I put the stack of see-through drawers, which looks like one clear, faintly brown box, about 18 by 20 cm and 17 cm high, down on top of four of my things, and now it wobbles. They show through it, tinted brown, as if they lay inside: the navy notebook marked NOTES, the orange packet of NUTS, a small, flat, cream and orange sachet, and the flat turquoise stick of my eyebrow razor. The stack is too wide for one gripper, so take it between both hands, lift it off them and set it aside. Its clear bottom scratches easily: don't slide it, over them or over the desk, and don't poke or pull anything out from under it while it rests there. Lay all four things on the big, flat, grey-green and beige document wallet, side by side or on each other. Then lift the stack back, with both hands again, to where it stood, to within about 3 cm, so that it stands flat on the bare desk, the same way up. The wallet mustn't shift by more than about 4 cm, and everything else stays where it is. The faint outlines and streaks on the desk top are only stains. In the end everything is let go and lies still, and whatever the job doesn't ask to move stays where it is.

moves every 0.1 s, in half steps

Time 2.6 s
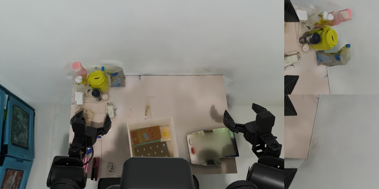C570 R591753329481557580597500523108e581741202 L445788333512556582599503484108e430741195

R489508495498492498500 L505500493498506502460
R479518490498484496500 L511498487496514502460
R464534482495472494500 L519498474494524505460e427476498
R451546473493464493500 L520496467493528507460e413468500
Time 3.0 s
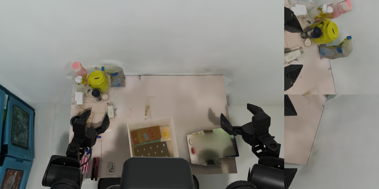C570 R587755327473558577594498534108e584739199 L448788331519558579597503474072e424739195

R444554468491458491500e573448466 L525498459491534509460
R442556466491456489500e580446477 L531494456491540509460
R444560466490454487500 L529496456491540509460
R440558467491454489500 L529494456491540509464
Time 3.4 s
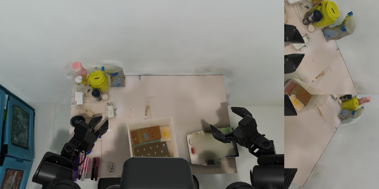C570 R573766321454565561576493565108e600728196 L455787321538565566584507446017e407732198

R442558466491454489500 L529496456491540509476
R442556466491454489500 L529496456493540509490
R442556466491454489500 L529498456491538509500
R440552471491454489500 L531500456491540509500
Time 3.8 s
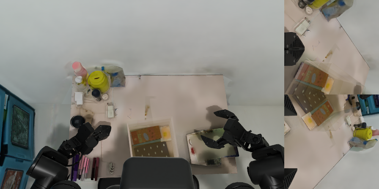C570 R561777314442572539550493586108e611723202 L461787311550572549564507424000e395726205

R440552473493454491500 L533500458491540509500
R440550473493454491500 L531504458491540509500
R442552470493454489500 L531508458493540509500
R440548473495452489500 L531512458493540509500
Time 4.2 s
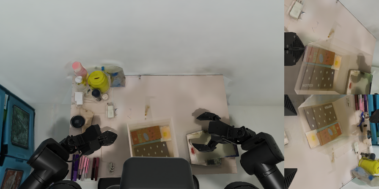C570 R549788308439577515519495598108e619722216 L467788302556578528540505408000e386721216

R443548474493454491500 L531516456491538507500
R445546476493456491500 L530518460491538507500
R456536483497464492500 L523516469493530507500
R462526488497472494500 L518512478497522506500
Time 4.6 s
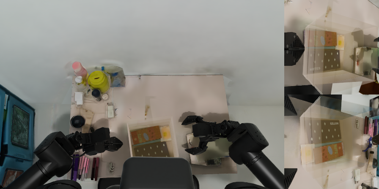C570 R540796303441581497493499600108e619724229 L472791295557581511518501402000e382719226

R479514496498486496500 L509508489498512502500
R490502503 L504504496
hold
hold
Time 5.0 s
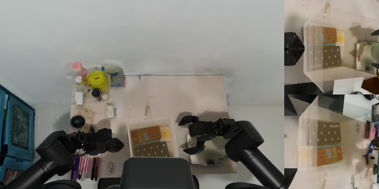C570 R537797302443582492487500599108e618725232 L474792294557582508513500401000e382719229

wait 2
R482498500 L519496506
R464496498 L538492512
R453494495 L545490509
R459494493 L541494505
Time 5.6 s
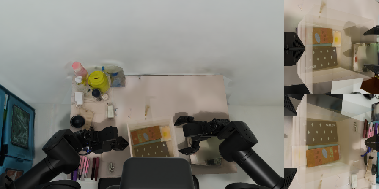C570 R531797302444582492487501599108e615728233 L479791295557582508514500401000e385724232

R475496495 L524498501
R488496497 L512496499
R487496495 L510494497
R489496495 L510494497
R489482495 L512482497
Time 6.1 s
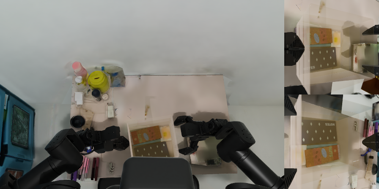C570 R531797302444583493488501599108e615729234 L480791296556583508514500401000e386725233

R489468495 L512468497
R487456495 L510454499
R487452495 L510450497
R487468495 L510466497
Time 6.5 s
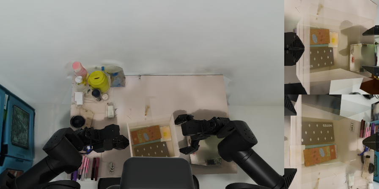C570 R531791302445583493488501599108e616728234 L480785296556583508514500401000e386725234

R487484495 L510484497
R487492493 L509492495
R487492493 L509492495
R487492493 L509492495
R487492493 L509492495
R487492493 L509492495
R487492493 L509492495
R487492493 L509492495
R487492493 L509492495
R487492493 L509492495
R487492493 L509492495
R487492493 L509492495
R489484511 L514486515500504498500
R489476529 L518478534
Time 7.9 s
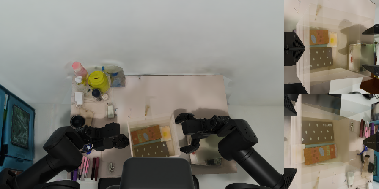C570 R531789304445583492488501599108e615728236 L481783298556583507513500401000e386725237

R493472559502500504500 L522474566
R494472575 L523474582502504496500
R498478587501500506500 L525480592502506496500
R496484591 L525488596
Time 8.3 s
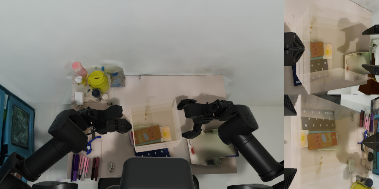C570 R534787320445583493489501599108e612730246 L484780315556583506512500401000e392729251

R496490591500500504500 L525492596
R496490591 L523492596502504498500
R496490591502500504500 L525492596
R498490591 L525494596502504498500
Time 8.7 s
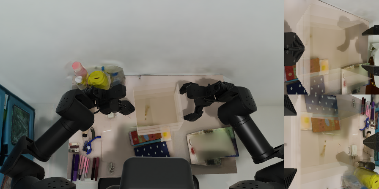C570 R537786339445583495491501600108e605730260 L486780334556583506511500401000e400730265

R498492591500500504500 L525494596
R496490591 L525494596500504498500
R496496589 L523498592
R494500585502500504500 L522504588500504498500
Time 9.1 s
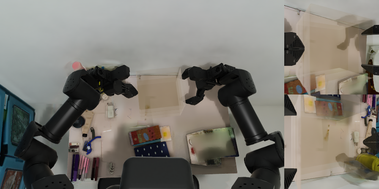C570 R540787357444583495493501600108e598727273 L489781353556582505509500400000e410729278

R490520553 L516524555
R485536526 L513540527
R484542504 L512546503
R484534500 L512538499
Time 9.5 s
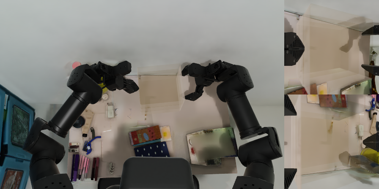C570 R541795362444583496494500600108e593726279 L490788359556583504508500400000e415729282

R482526498 L510528497
R482522498 L510524497
R484510498 L512512497
R484498498 L512502497
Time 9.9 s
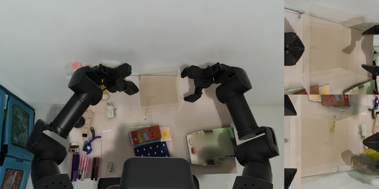C570 R541799362444583496494501600108e591727279 L490793359556583504508500400000e417730282

R492494501 L502496500
R498494504 L492496499
R519494504 L471496497
R539496504 L451500498
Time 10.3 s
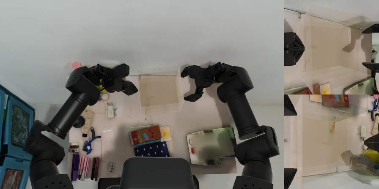C570 R541799362443582495492500600108e591726280 L489792358557582504507500400000e415730281

R533498504 L464502500
R513496505 L486502502
R498496502
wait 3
R512498481502500498491
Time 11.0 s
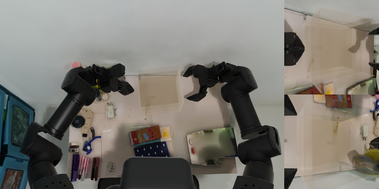C570 R546798362443582496492500600108e593726279 L484792358557582504507500400000e413729280

R524500459501498494491
R537512419501498488492
R540516395500496484500
R536526373502496482500
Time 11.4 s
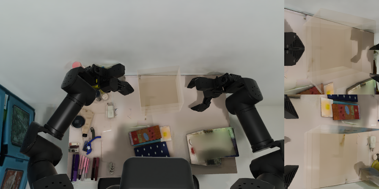C570 R551799350449586496491499600099e603728267 L484792358557582504507500400000e413729280

R527528368502496480500
R512534360501494478500
R500534363501494478500
R469538369501494476500
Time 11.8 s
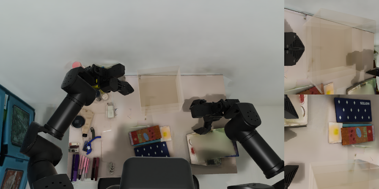C570 R554805322466594498488498599099e614728246 L484792358557582504507500400000e413729280

R444538378501494476500
R407534390500492480500
R395534405500492480500
R378530421502492482500
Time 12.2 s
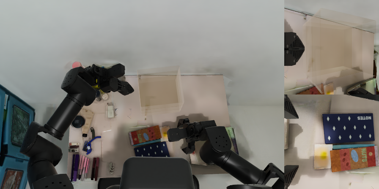C570 R539812303483599498484499599099e606735242 L484792358557582504507500400000e413729280

R373528432502492482500
R370526440502492484500
R375526446502494484500
R396522455500494486500e398530538
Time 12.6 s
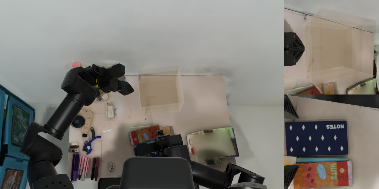C570 R515817292496600499481500598099e586745246 L484792358557582504507500400000e413729280

R418518465501494488500e416516538
R460508488503496492500
R485502496
hold
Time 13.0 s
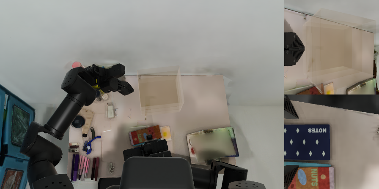C570 R507819289500600500479500598099e577747250 L484792358557582504507500400000e413729280

hold
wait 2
R502510500
R504520500
R502526498
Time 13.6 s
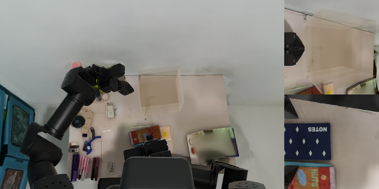C570 R508821289500600501479499598099e577747250 L484792358557582504507500400000e413729280

R502526498
R500524498e500498504
R500522496e501498508
R500510500
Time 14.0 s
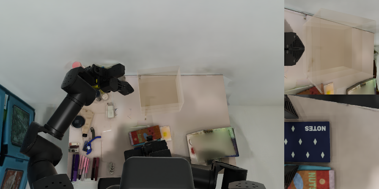C570 R508826289500600500479500598099e577747250 L484792358557582504507500400000e413729280

hold
hold
hold
R500500500500500500474
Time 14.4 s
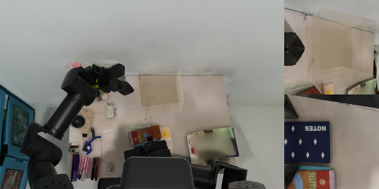C570 R508826289500600500479500598097e577747250 L484792358557582504507500400000e413729280

R500500500500500500474
R500500500500500500478
R500502500500500500487
R500502500500500500487
R500500500500500500487
R502478500
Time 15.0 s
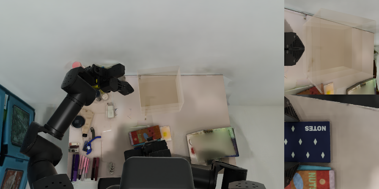C570 R508825289500600500479500598086e578746251 L484792358557582504507500400000e413729280

R502456500
R531440507500502502490
R561436509
R600456515502504500490
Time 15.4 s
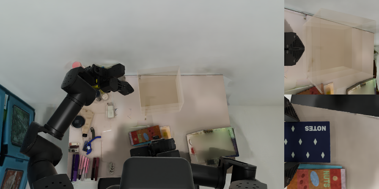C570 R514816288500600498479502598086e584744253 L484792358557582504507500400000e413729280

R617474517504506500490
R628486512502506500490
R626486510500504500490e609438471
R628488512500506500490e603430468
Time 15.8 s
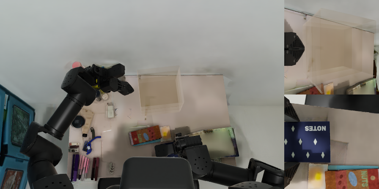C570 R542812291500600499483501599086e608732247 L484792358557582504507500400000e413729280

R630488513502506500490
R630492511
R630496511500506498490
R616512511500506498490
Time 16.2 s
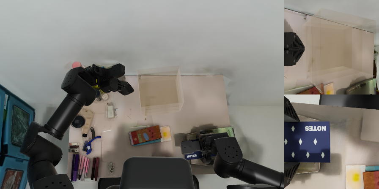C570 R566812294499600499487500599086e624717240 L484792358557582504507500400000e413729280

R600526511
R561540503
R530546503
R504530498
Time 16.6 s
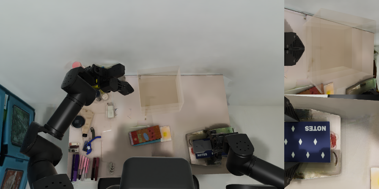C570 R577819295500600500488500599086e627712238 L484792358557582504507500400000e413729280

R500512496
R496502498
R496500498
R496500498
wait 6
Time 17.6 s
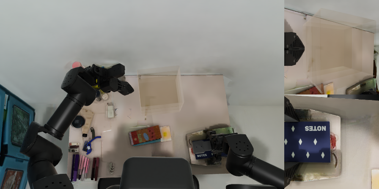C570 R577820294500600500488500599086e627713238 L484792358557582504507500400000e413729280

R500500500500502500514
R500502500500502500513
R496480502502500500511
R494460503500500500506
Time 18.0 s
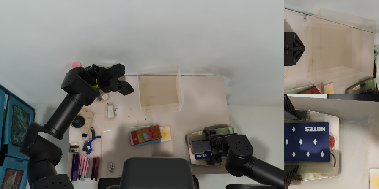C570 R576819294500600500488500599097e627713238 L484792358557582504507500400000e413729280

R459454513
R424460523502498500500
R384472527502494502500
R376482528500494502500
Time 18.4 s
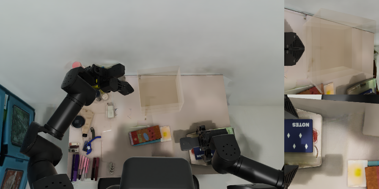C570 R561811297501600499486501599099e619722244 L484792358557582504507500400000e413729280

R371490533500494504500
R375494534
R375502532502494500500
R375506530502494500500
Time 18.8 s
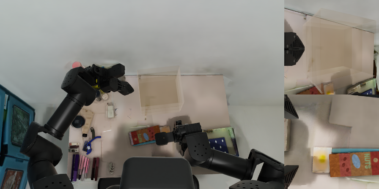C570 R539810303500600500483500598099e604734254 L484792358557582504507500400000e413729280

R377510530500494500500
R379512532500494502500
R383516532
R389518529500496500500e397504552
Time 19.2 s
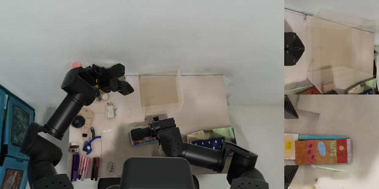C570 R512814308499600499478501598099e581740265 L484792358557582504507500400000e413729280

R408514523e415496548
R428508524502496498500
R463506512
R487502506
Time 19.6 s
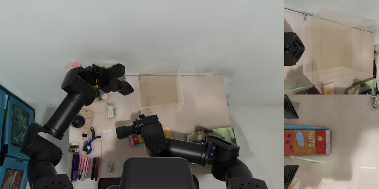C570 R500816312500600500476500597099e569740271 L484792358557582504507500400000e413729280

hold
hold
hold
R500510500500500500463
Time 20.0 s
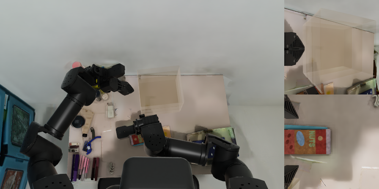C570 R500816312500600500476500597099e569740271 L484792358557582504507500400000e413729280

R502520498500500500463
R503528494500500500468
R503530494500502500484
R502526496
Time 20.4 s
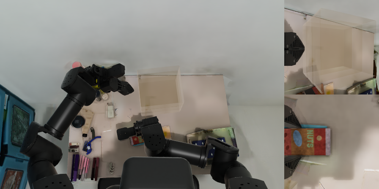C570 R500820312500600501476499597063e568741269 L484792358557582504507500400000e413729280

R502524496e498498502
R499514506e497494510
R500504516
R501502512
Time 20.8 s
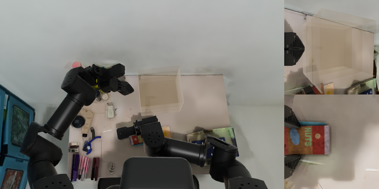C570 R500823313500600500477500597062e567740270 L484792358557582504507500400000e413729280

R500500504
hold
hold
hold
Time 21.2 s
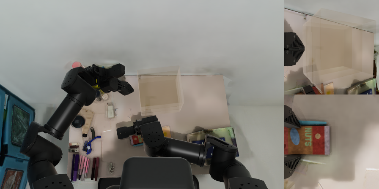C570 R500823313500600500477500597062e567740270 L484792358557582504507500400000e413729280

R500500502498500500474
R500500500498500500474
R500500502500500500480
R502502498500500500487
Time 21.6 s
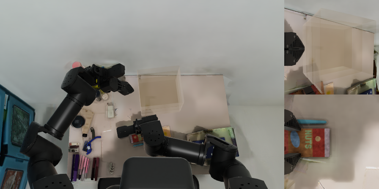C570 R500823314500600500477500597050e567740270 L484792358557582504507500400000e413729280

R502502498500500500487
R502502498500500500487
R502480498
R502458498
R528438499
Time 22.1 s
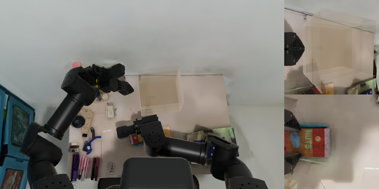C570 R501818312500600499477501597050e570739271 L484792358557582504507500400000e413729280

R558432493502502500490
R595454485
R610472479502504502490
R624484472500506500490e619470468
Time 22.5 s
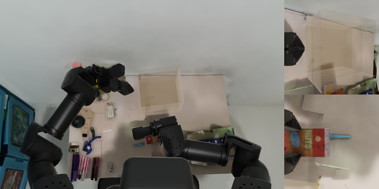C570 R520810308500600500479500598050e589735269 L484792358557582504507500400000e413729280

R621484470500506500490e613464463
R622484472500506500490
R621486470
R622488472500506500490
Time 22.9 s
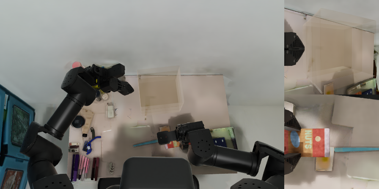C570 R544807303500600500483500598050e610726259 L484792358557582504507500400000e413729280

R624492472500506500490
R623496470500506500490
R625498470500506498490
R610514473500506498490
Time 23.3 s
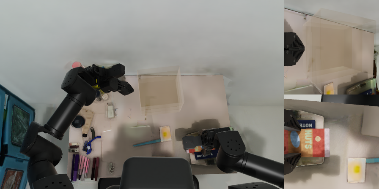C570 R565807297499600500486500599050e626713247 L484792358557582504507500400000e413729280

R594528479
R557542485
R528546495
R502528498
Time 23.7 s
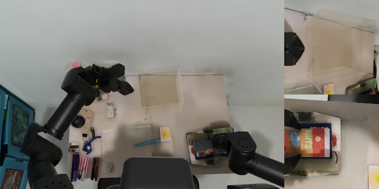C570 R577815295500600500488500599050e630707242 L484792358557582504507500400000e413729280

R500510498
hold
hold
R498500502500500500514
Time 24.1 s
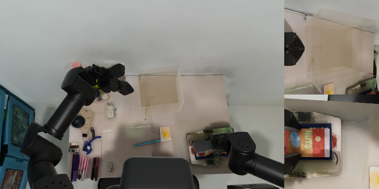C570 R578815295500600500488500599050e630707242 L484792358557582504507500400000e413729280

R498502502500500500511
R496482500500500500508
R494462501
R459458509
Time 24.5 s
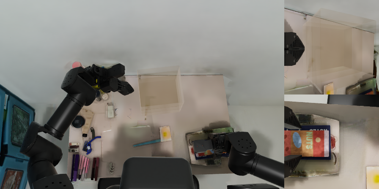C570 R576811294501600499488501599059e629708243 L484792358557582504507500400000e413729280

R425466513502498500500
R387484513
R379496512500496504500
R373502513500494504500
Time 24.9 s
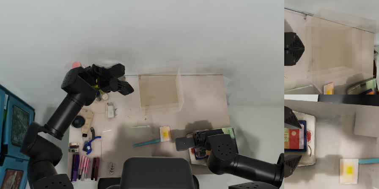C570 R559808296501600500487500599059e621719248 L484792358557582504507500400000e413729280

R377506516
R377510514500496500500
R379512514500496500500
R379514516500494502500e396550544
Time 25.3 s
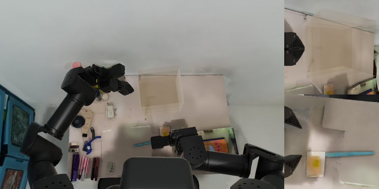C570 R535810299500600500484500599059e603732260 L484792358557582504507500400000e413729280

R381516516e393542536
R387518511500496500500
R391518512
R411514512502496500500
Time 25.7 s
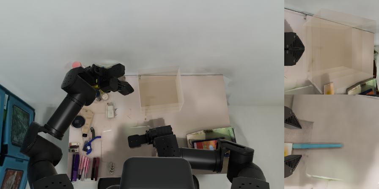C570 R510814301500600500481500598059e581739267 L484792358557582504507500400000e413729280

R429512510
R464506506
R486502502
hold
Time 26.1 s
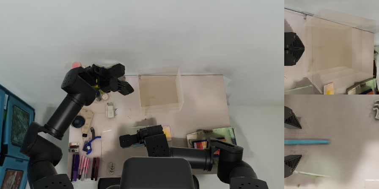C570 R503816302500600501480499598059e574740268 L484792358557582504507500400000e413729280

hold
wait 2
R500508500
R502518500
R504524498
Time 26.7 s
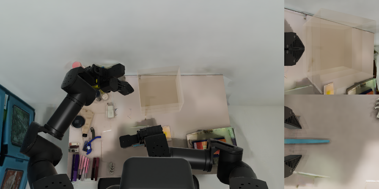C570 R503817303500600501480499598059e573741268 L484792358557582504507500400000e413729280

R504524498
R502522498
R502520498
R500512498
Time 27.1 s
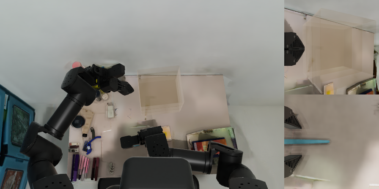C570 R504822303500600501480499598059e573742266 L484792358557582504507500400000e413729280

R500504498
hold
hold
hold
R500500500498500500460
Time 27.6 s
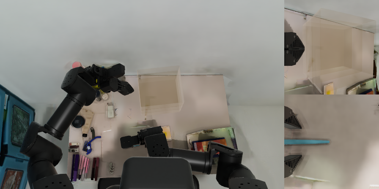C570 R504822302500600500480500598055e573742265 L484792358557582504507500400000e413729280

R500500500498500500460
R500500500500500500460
R500500500500500500467
R500500500500500500478
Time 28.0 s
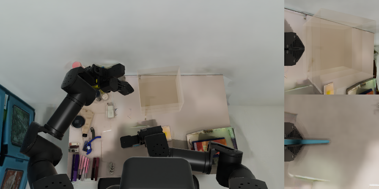C570 R504822302500600500480500598010e573742266 L484792358557582504507500400000e413729280

R502500500500500500490
R502502500500500500491
R500502500500500500490
R500480500
R502460500
R527442509
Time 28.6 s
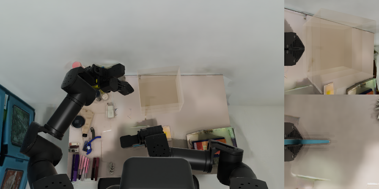C570 R504819302500600499480501598010e574741267 L484792358557582504507500400000e413729280

R554436512502502500491
R589456518
R607476520502504500491
R621488518
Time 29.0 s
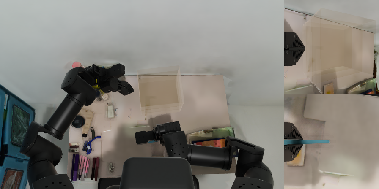C570 R522810304500600499482501598010e591735267 L484792358557582504507500400000e413729280

R618488515502504500491
R620488514502504500491
R620490514500506500491
R621492516
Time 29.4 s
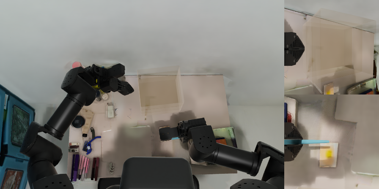C570 R546808307500600499484500599010e610727258 L484792358557582504507500400000e413729280

R623494516502506500490
R625496516
R625498516500504498490
R606516514
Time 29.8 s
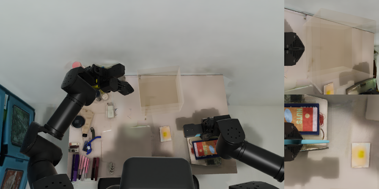C570 R566808309499600499486500599010e623716251 L484792358557582504507500400000e413729280

R588532514502504498490
R551542504
R526544501
R504528498
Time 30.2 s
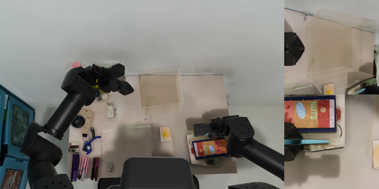C570 R578816311500600500488500599010e625713248 L484792358557582504507500400000e413729280

R500512496
hold
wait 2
R498502500500500500514
R500502500500500500515
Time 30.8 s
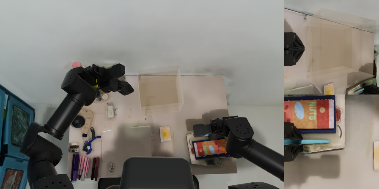C570 R578817311500600500488500599014e625714248 L484792358557582504507500400000e413729280

R496480502500500500512
R492458503500500500506
R455456507
R417466510
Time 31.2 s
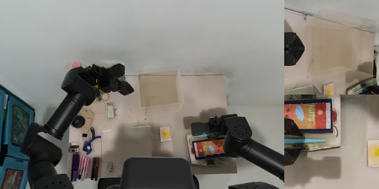C570 R573810311501600500489500599023e623715250 L484792358557582504507500400000e413729280

R378486504
R370498507
R368512505
R372520507
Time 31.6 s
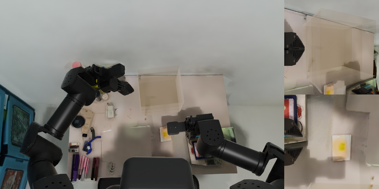C570 R548811312500600500488500599024e609728258 L484792358557582504507500400000e413729280

R378528504
R382532505
R406528505
R426522502
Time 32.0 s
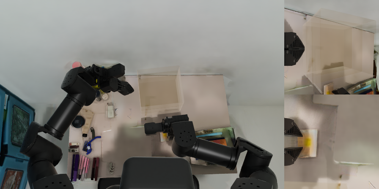C570 R527817313500600500488500599024e592736265 L484792358557582504507500400000e413729280

R464512502
R486502502
R502500504
hold
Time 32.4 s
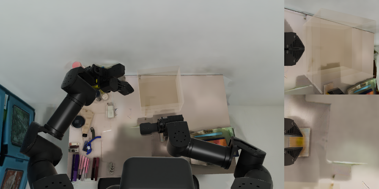C570 R524818313500600500488500599024e588737266 L484792358557582504507500400000e413729280

hold
hold
R502502502500508500540
R504506502500514500540
R502512500500510500540
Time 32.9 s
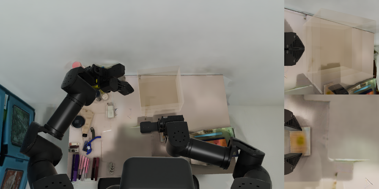C570 R525818313500600500493500600051e588737266 L484792358557582504507500400000e413729280

R500518498500504500533
R500520498500500500522
R500522496498500500512
R500520496
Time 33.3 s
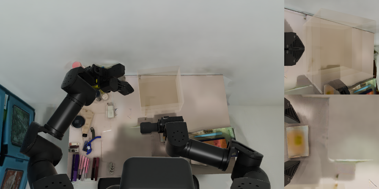C570 R525822313500600500494500600083e586739265 L484792358557582504507500400000e413729280

R498518496
R498512498
R500504498
hold
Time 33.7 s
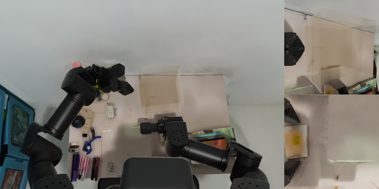C570 R525824313500600500494500600083e586739264 L484792358557582504507500400000e413729280

hold
hold
R498500498500500500472
R500500498500500500472
R500500498500500500478
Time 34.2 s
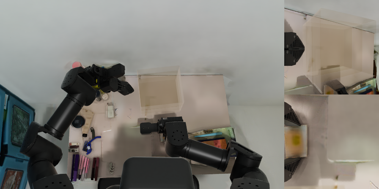C570 R525824313500600500494500600071e586739264 L484792358557582504507500400000e413729280

R500502498500500500486
R500502500500500500486
R500502498500500500486
R502478498
R502456500
R528436497
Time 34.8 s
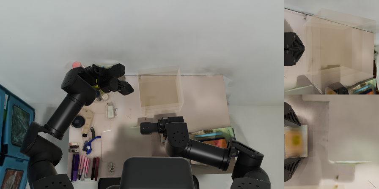C570 R526819312500600499495501600071e589737264 L484792358557582504507500400000e413729280

R557428487502496500490
R592444475
R609460469502496500490
R620472460
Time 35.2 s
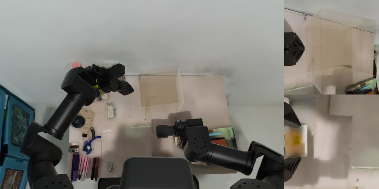C570 R541809307500600500492500600071e604731260 L484792358557582504507500400000e413729280

R620474458500496500490
R622484458
R624490458500498500490
R610510461500498498490
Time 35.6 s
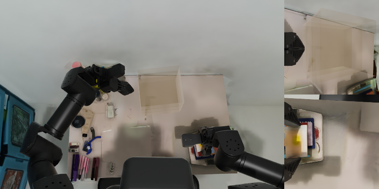C570 R564806299499600500490500599071e624715246 L484792358557582504507500400000e413729280

R595526469
R556542478
R529548491500498498490
R506530497
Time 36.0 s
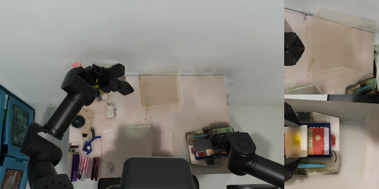C570 R577814295500600500488500599071e629708241 L484792358557582504507500400000e413729280

R502510498
hold
hold
R498500502500500500537
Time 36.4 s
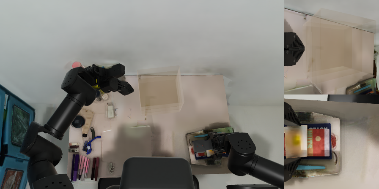C570 R577815295500600500488500599071e629708241 L484792358557582504507500400000e413729280

R498502502500500500537
R499482506500500502532
R497462508500500502516
R483458544501500510500
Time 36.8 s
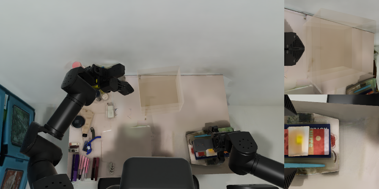C570 R576811296498600499488501599108e630707242 L484792358557582504507500400000e413729280

R468464574500502518500
R462470605501504522500
R455476616499504524500
R453478620501504526500
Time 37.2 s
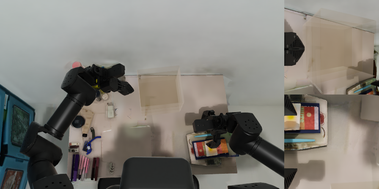C570 R568807311484599497489501599108e627711247 L484792358557582504507500400000e413729280

R453476620501504526500
R455478616499504526500
R451478618499504526500
R453478618499504526500
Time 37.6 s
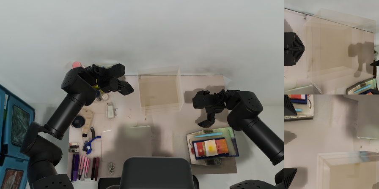C570 R557803336464593496490501600108e616720260 L484792358557582504507500400000e413729280

R451478616501504528500e428534571
R454480612501504526500e424524575
R454484608499504526500
R462484591498504520500
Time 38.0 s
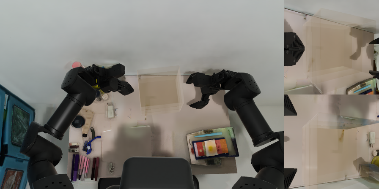C570 R548800356447585496492500600108e602724274 L484792358557582504507500400000e413729280

R470488572498504516500
R482492538499502508500
R496496515
hold
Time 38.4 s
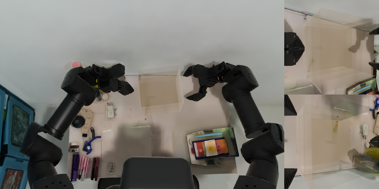C570 R545799363443582496493500600108e595723281 L484792358557582504507500400000e413729280

hold
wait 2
R483500496500496500500 L520502498
R469500493 L540504495500498500500
R463500494500496502500 L546502495
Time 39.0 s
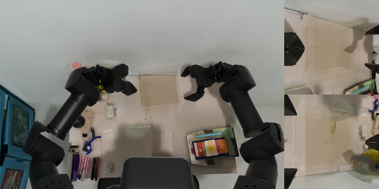C570 R542798363443582495492500600108e594723281 L489793358557582505508500400000e415730280

R469500493 L540502497
R483502496 L520502500
R485500496 L516496498
R485500494 L516494496
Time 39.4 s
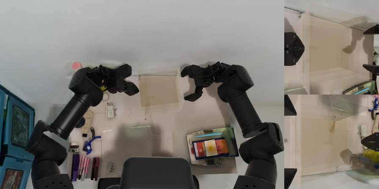C570 R541799363444582496492500600108e594723281 L490794358556583505509500400000e417731281

R485500494 L516494496
R485486496 L516482496
R485472496 L516468496
R483458496 L516454498
R484452498 L516446500
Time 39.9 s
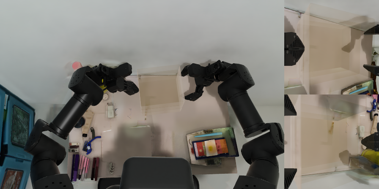C570 R541795362444583495492500600108e595723280 L490790358556583505510499400000e416730281

R484468498 L516462500
R484486498 L516478500
R483494496 L516488498
R483494496 L516488496
R483494496 L516488496
R483494496 L516488498
R483494496 L516488498
R483494496 L516488498
R483494496 L516490498
R483494496 L516490496
R483494496 L516490498
R483494496 L516490498
R483494496 L516488496
R479486476 L511480477
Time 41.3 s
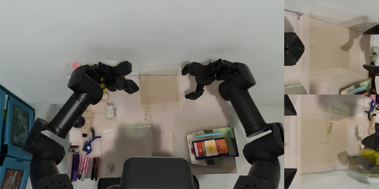C570 R541792362444583496492500600108e598723279 L490787358556583505510499400000e414730281

R477476456 L509472455
R471474427500496504500 L504470425502502496500
R469476407500494504500 L501472403
R468486393500494502500 L501482389
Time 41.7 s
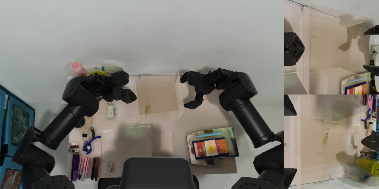C570 R538788348444583495491500600108e606724269 L487783343555583506511500401000e406731271

R467494391 L501488389502502496500
R467496389498494504500 L499490387
R467496387498494504500 L499490385
R467496387498496504500 L499490385500502496500
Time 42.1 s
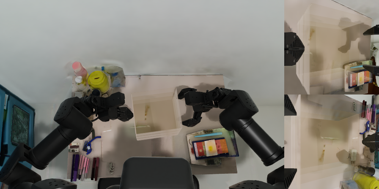C570 R535788328445583495490500600108e614724256 L484782323555583508512501401000e396731255

R467494385498494504500e526500429 L499492385
R467494385498494504500e522498431 L499492383
R465496387498496504500 L497492386500502496500
R471512405498496504500 L503508405
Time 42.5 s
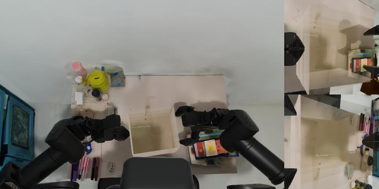C570 R531789309445583494489500599108e619723244 L480783303555583508514501401000e388727240

R473526423498494504500 L507522423
R479534454498496504500 L511530454
R481534476499496506500 L513530476
R483530488499496506500 L515528490
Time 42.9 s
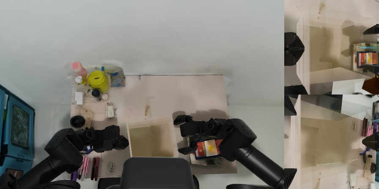C570 R530796303445583494488500599108e620723239 L480790296555583508513501401000e386725233

R484526488 L515524490
R483510490 L513510494
R483498490 L513498494
R493496493 L506494497
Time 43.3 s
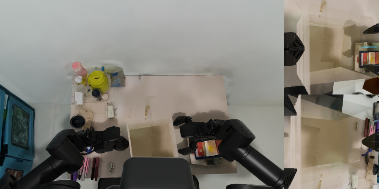C570 R530799302445583493488500599108e619724239 L480793296555583507513500401000e387726233

R504496498 L498494498
R522496499 L477494497
R541498503 L457496497
R535502504 L466502500
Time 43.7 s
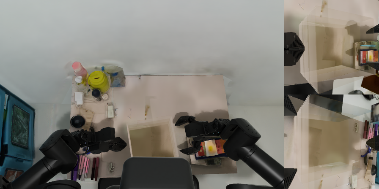C570 R533798302443581492486500599108e621721238 L476792295558582507511500401000e384722231

R516502502 L486504500
hold
hold
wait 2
R512490501 L488490499500498500540
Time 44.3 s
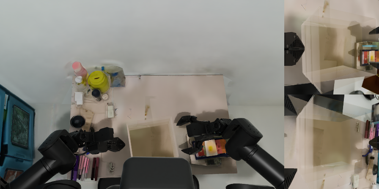C570 R535798303443582492486500599108e622720238 L475793295557582507512500401000e383721230

R523480503 L478480499500498500540
R537466506 L466466498502500500540
R545460505 L457460495500500500540
R545462507 L455462495500500502540
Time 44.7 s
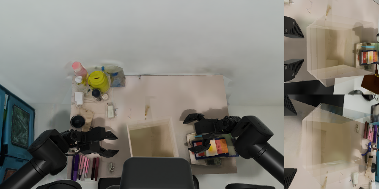C570 R542792303443581492487500599108e626714237 L468787294557582507513500401047e379714227

R539468506 L461466494500500502540
R522482501 L479482496500500500540
R508494499 L494494499500500500533
L500500498500502500521
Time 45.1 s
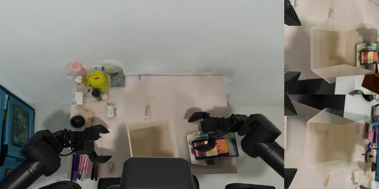C570 R547788304443582492487500599108e629709237 L464783294557582508513500401100e377710224

L500500498500500500510
hold
hold
hold
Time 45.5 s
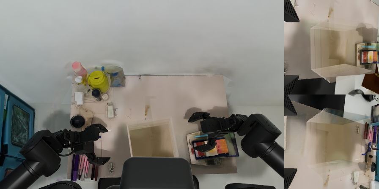C570 R546788304443582492486500599108e629709237 L464783293557582507513500401107e377710224

hold
hold
hold
hold
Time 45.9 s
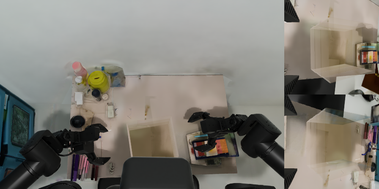C570 R546788304443582492486500599108e629709237 L464783293557582507513500401107e377710224

hold
hold
hold
hold
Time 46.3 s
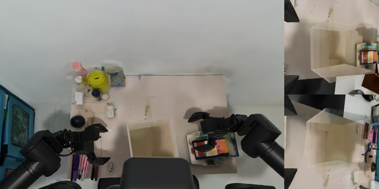C570 R546788304443582492486500599108e629709237 L464783293557582507513500401107e377710224

hold
hold
hold
hold
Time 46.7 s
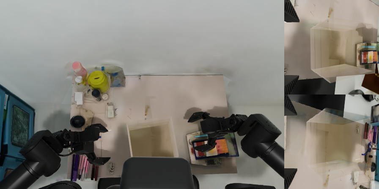C570 R546788304443582492486500599108e629709237 L464783293557582507513500401107e377710224

done
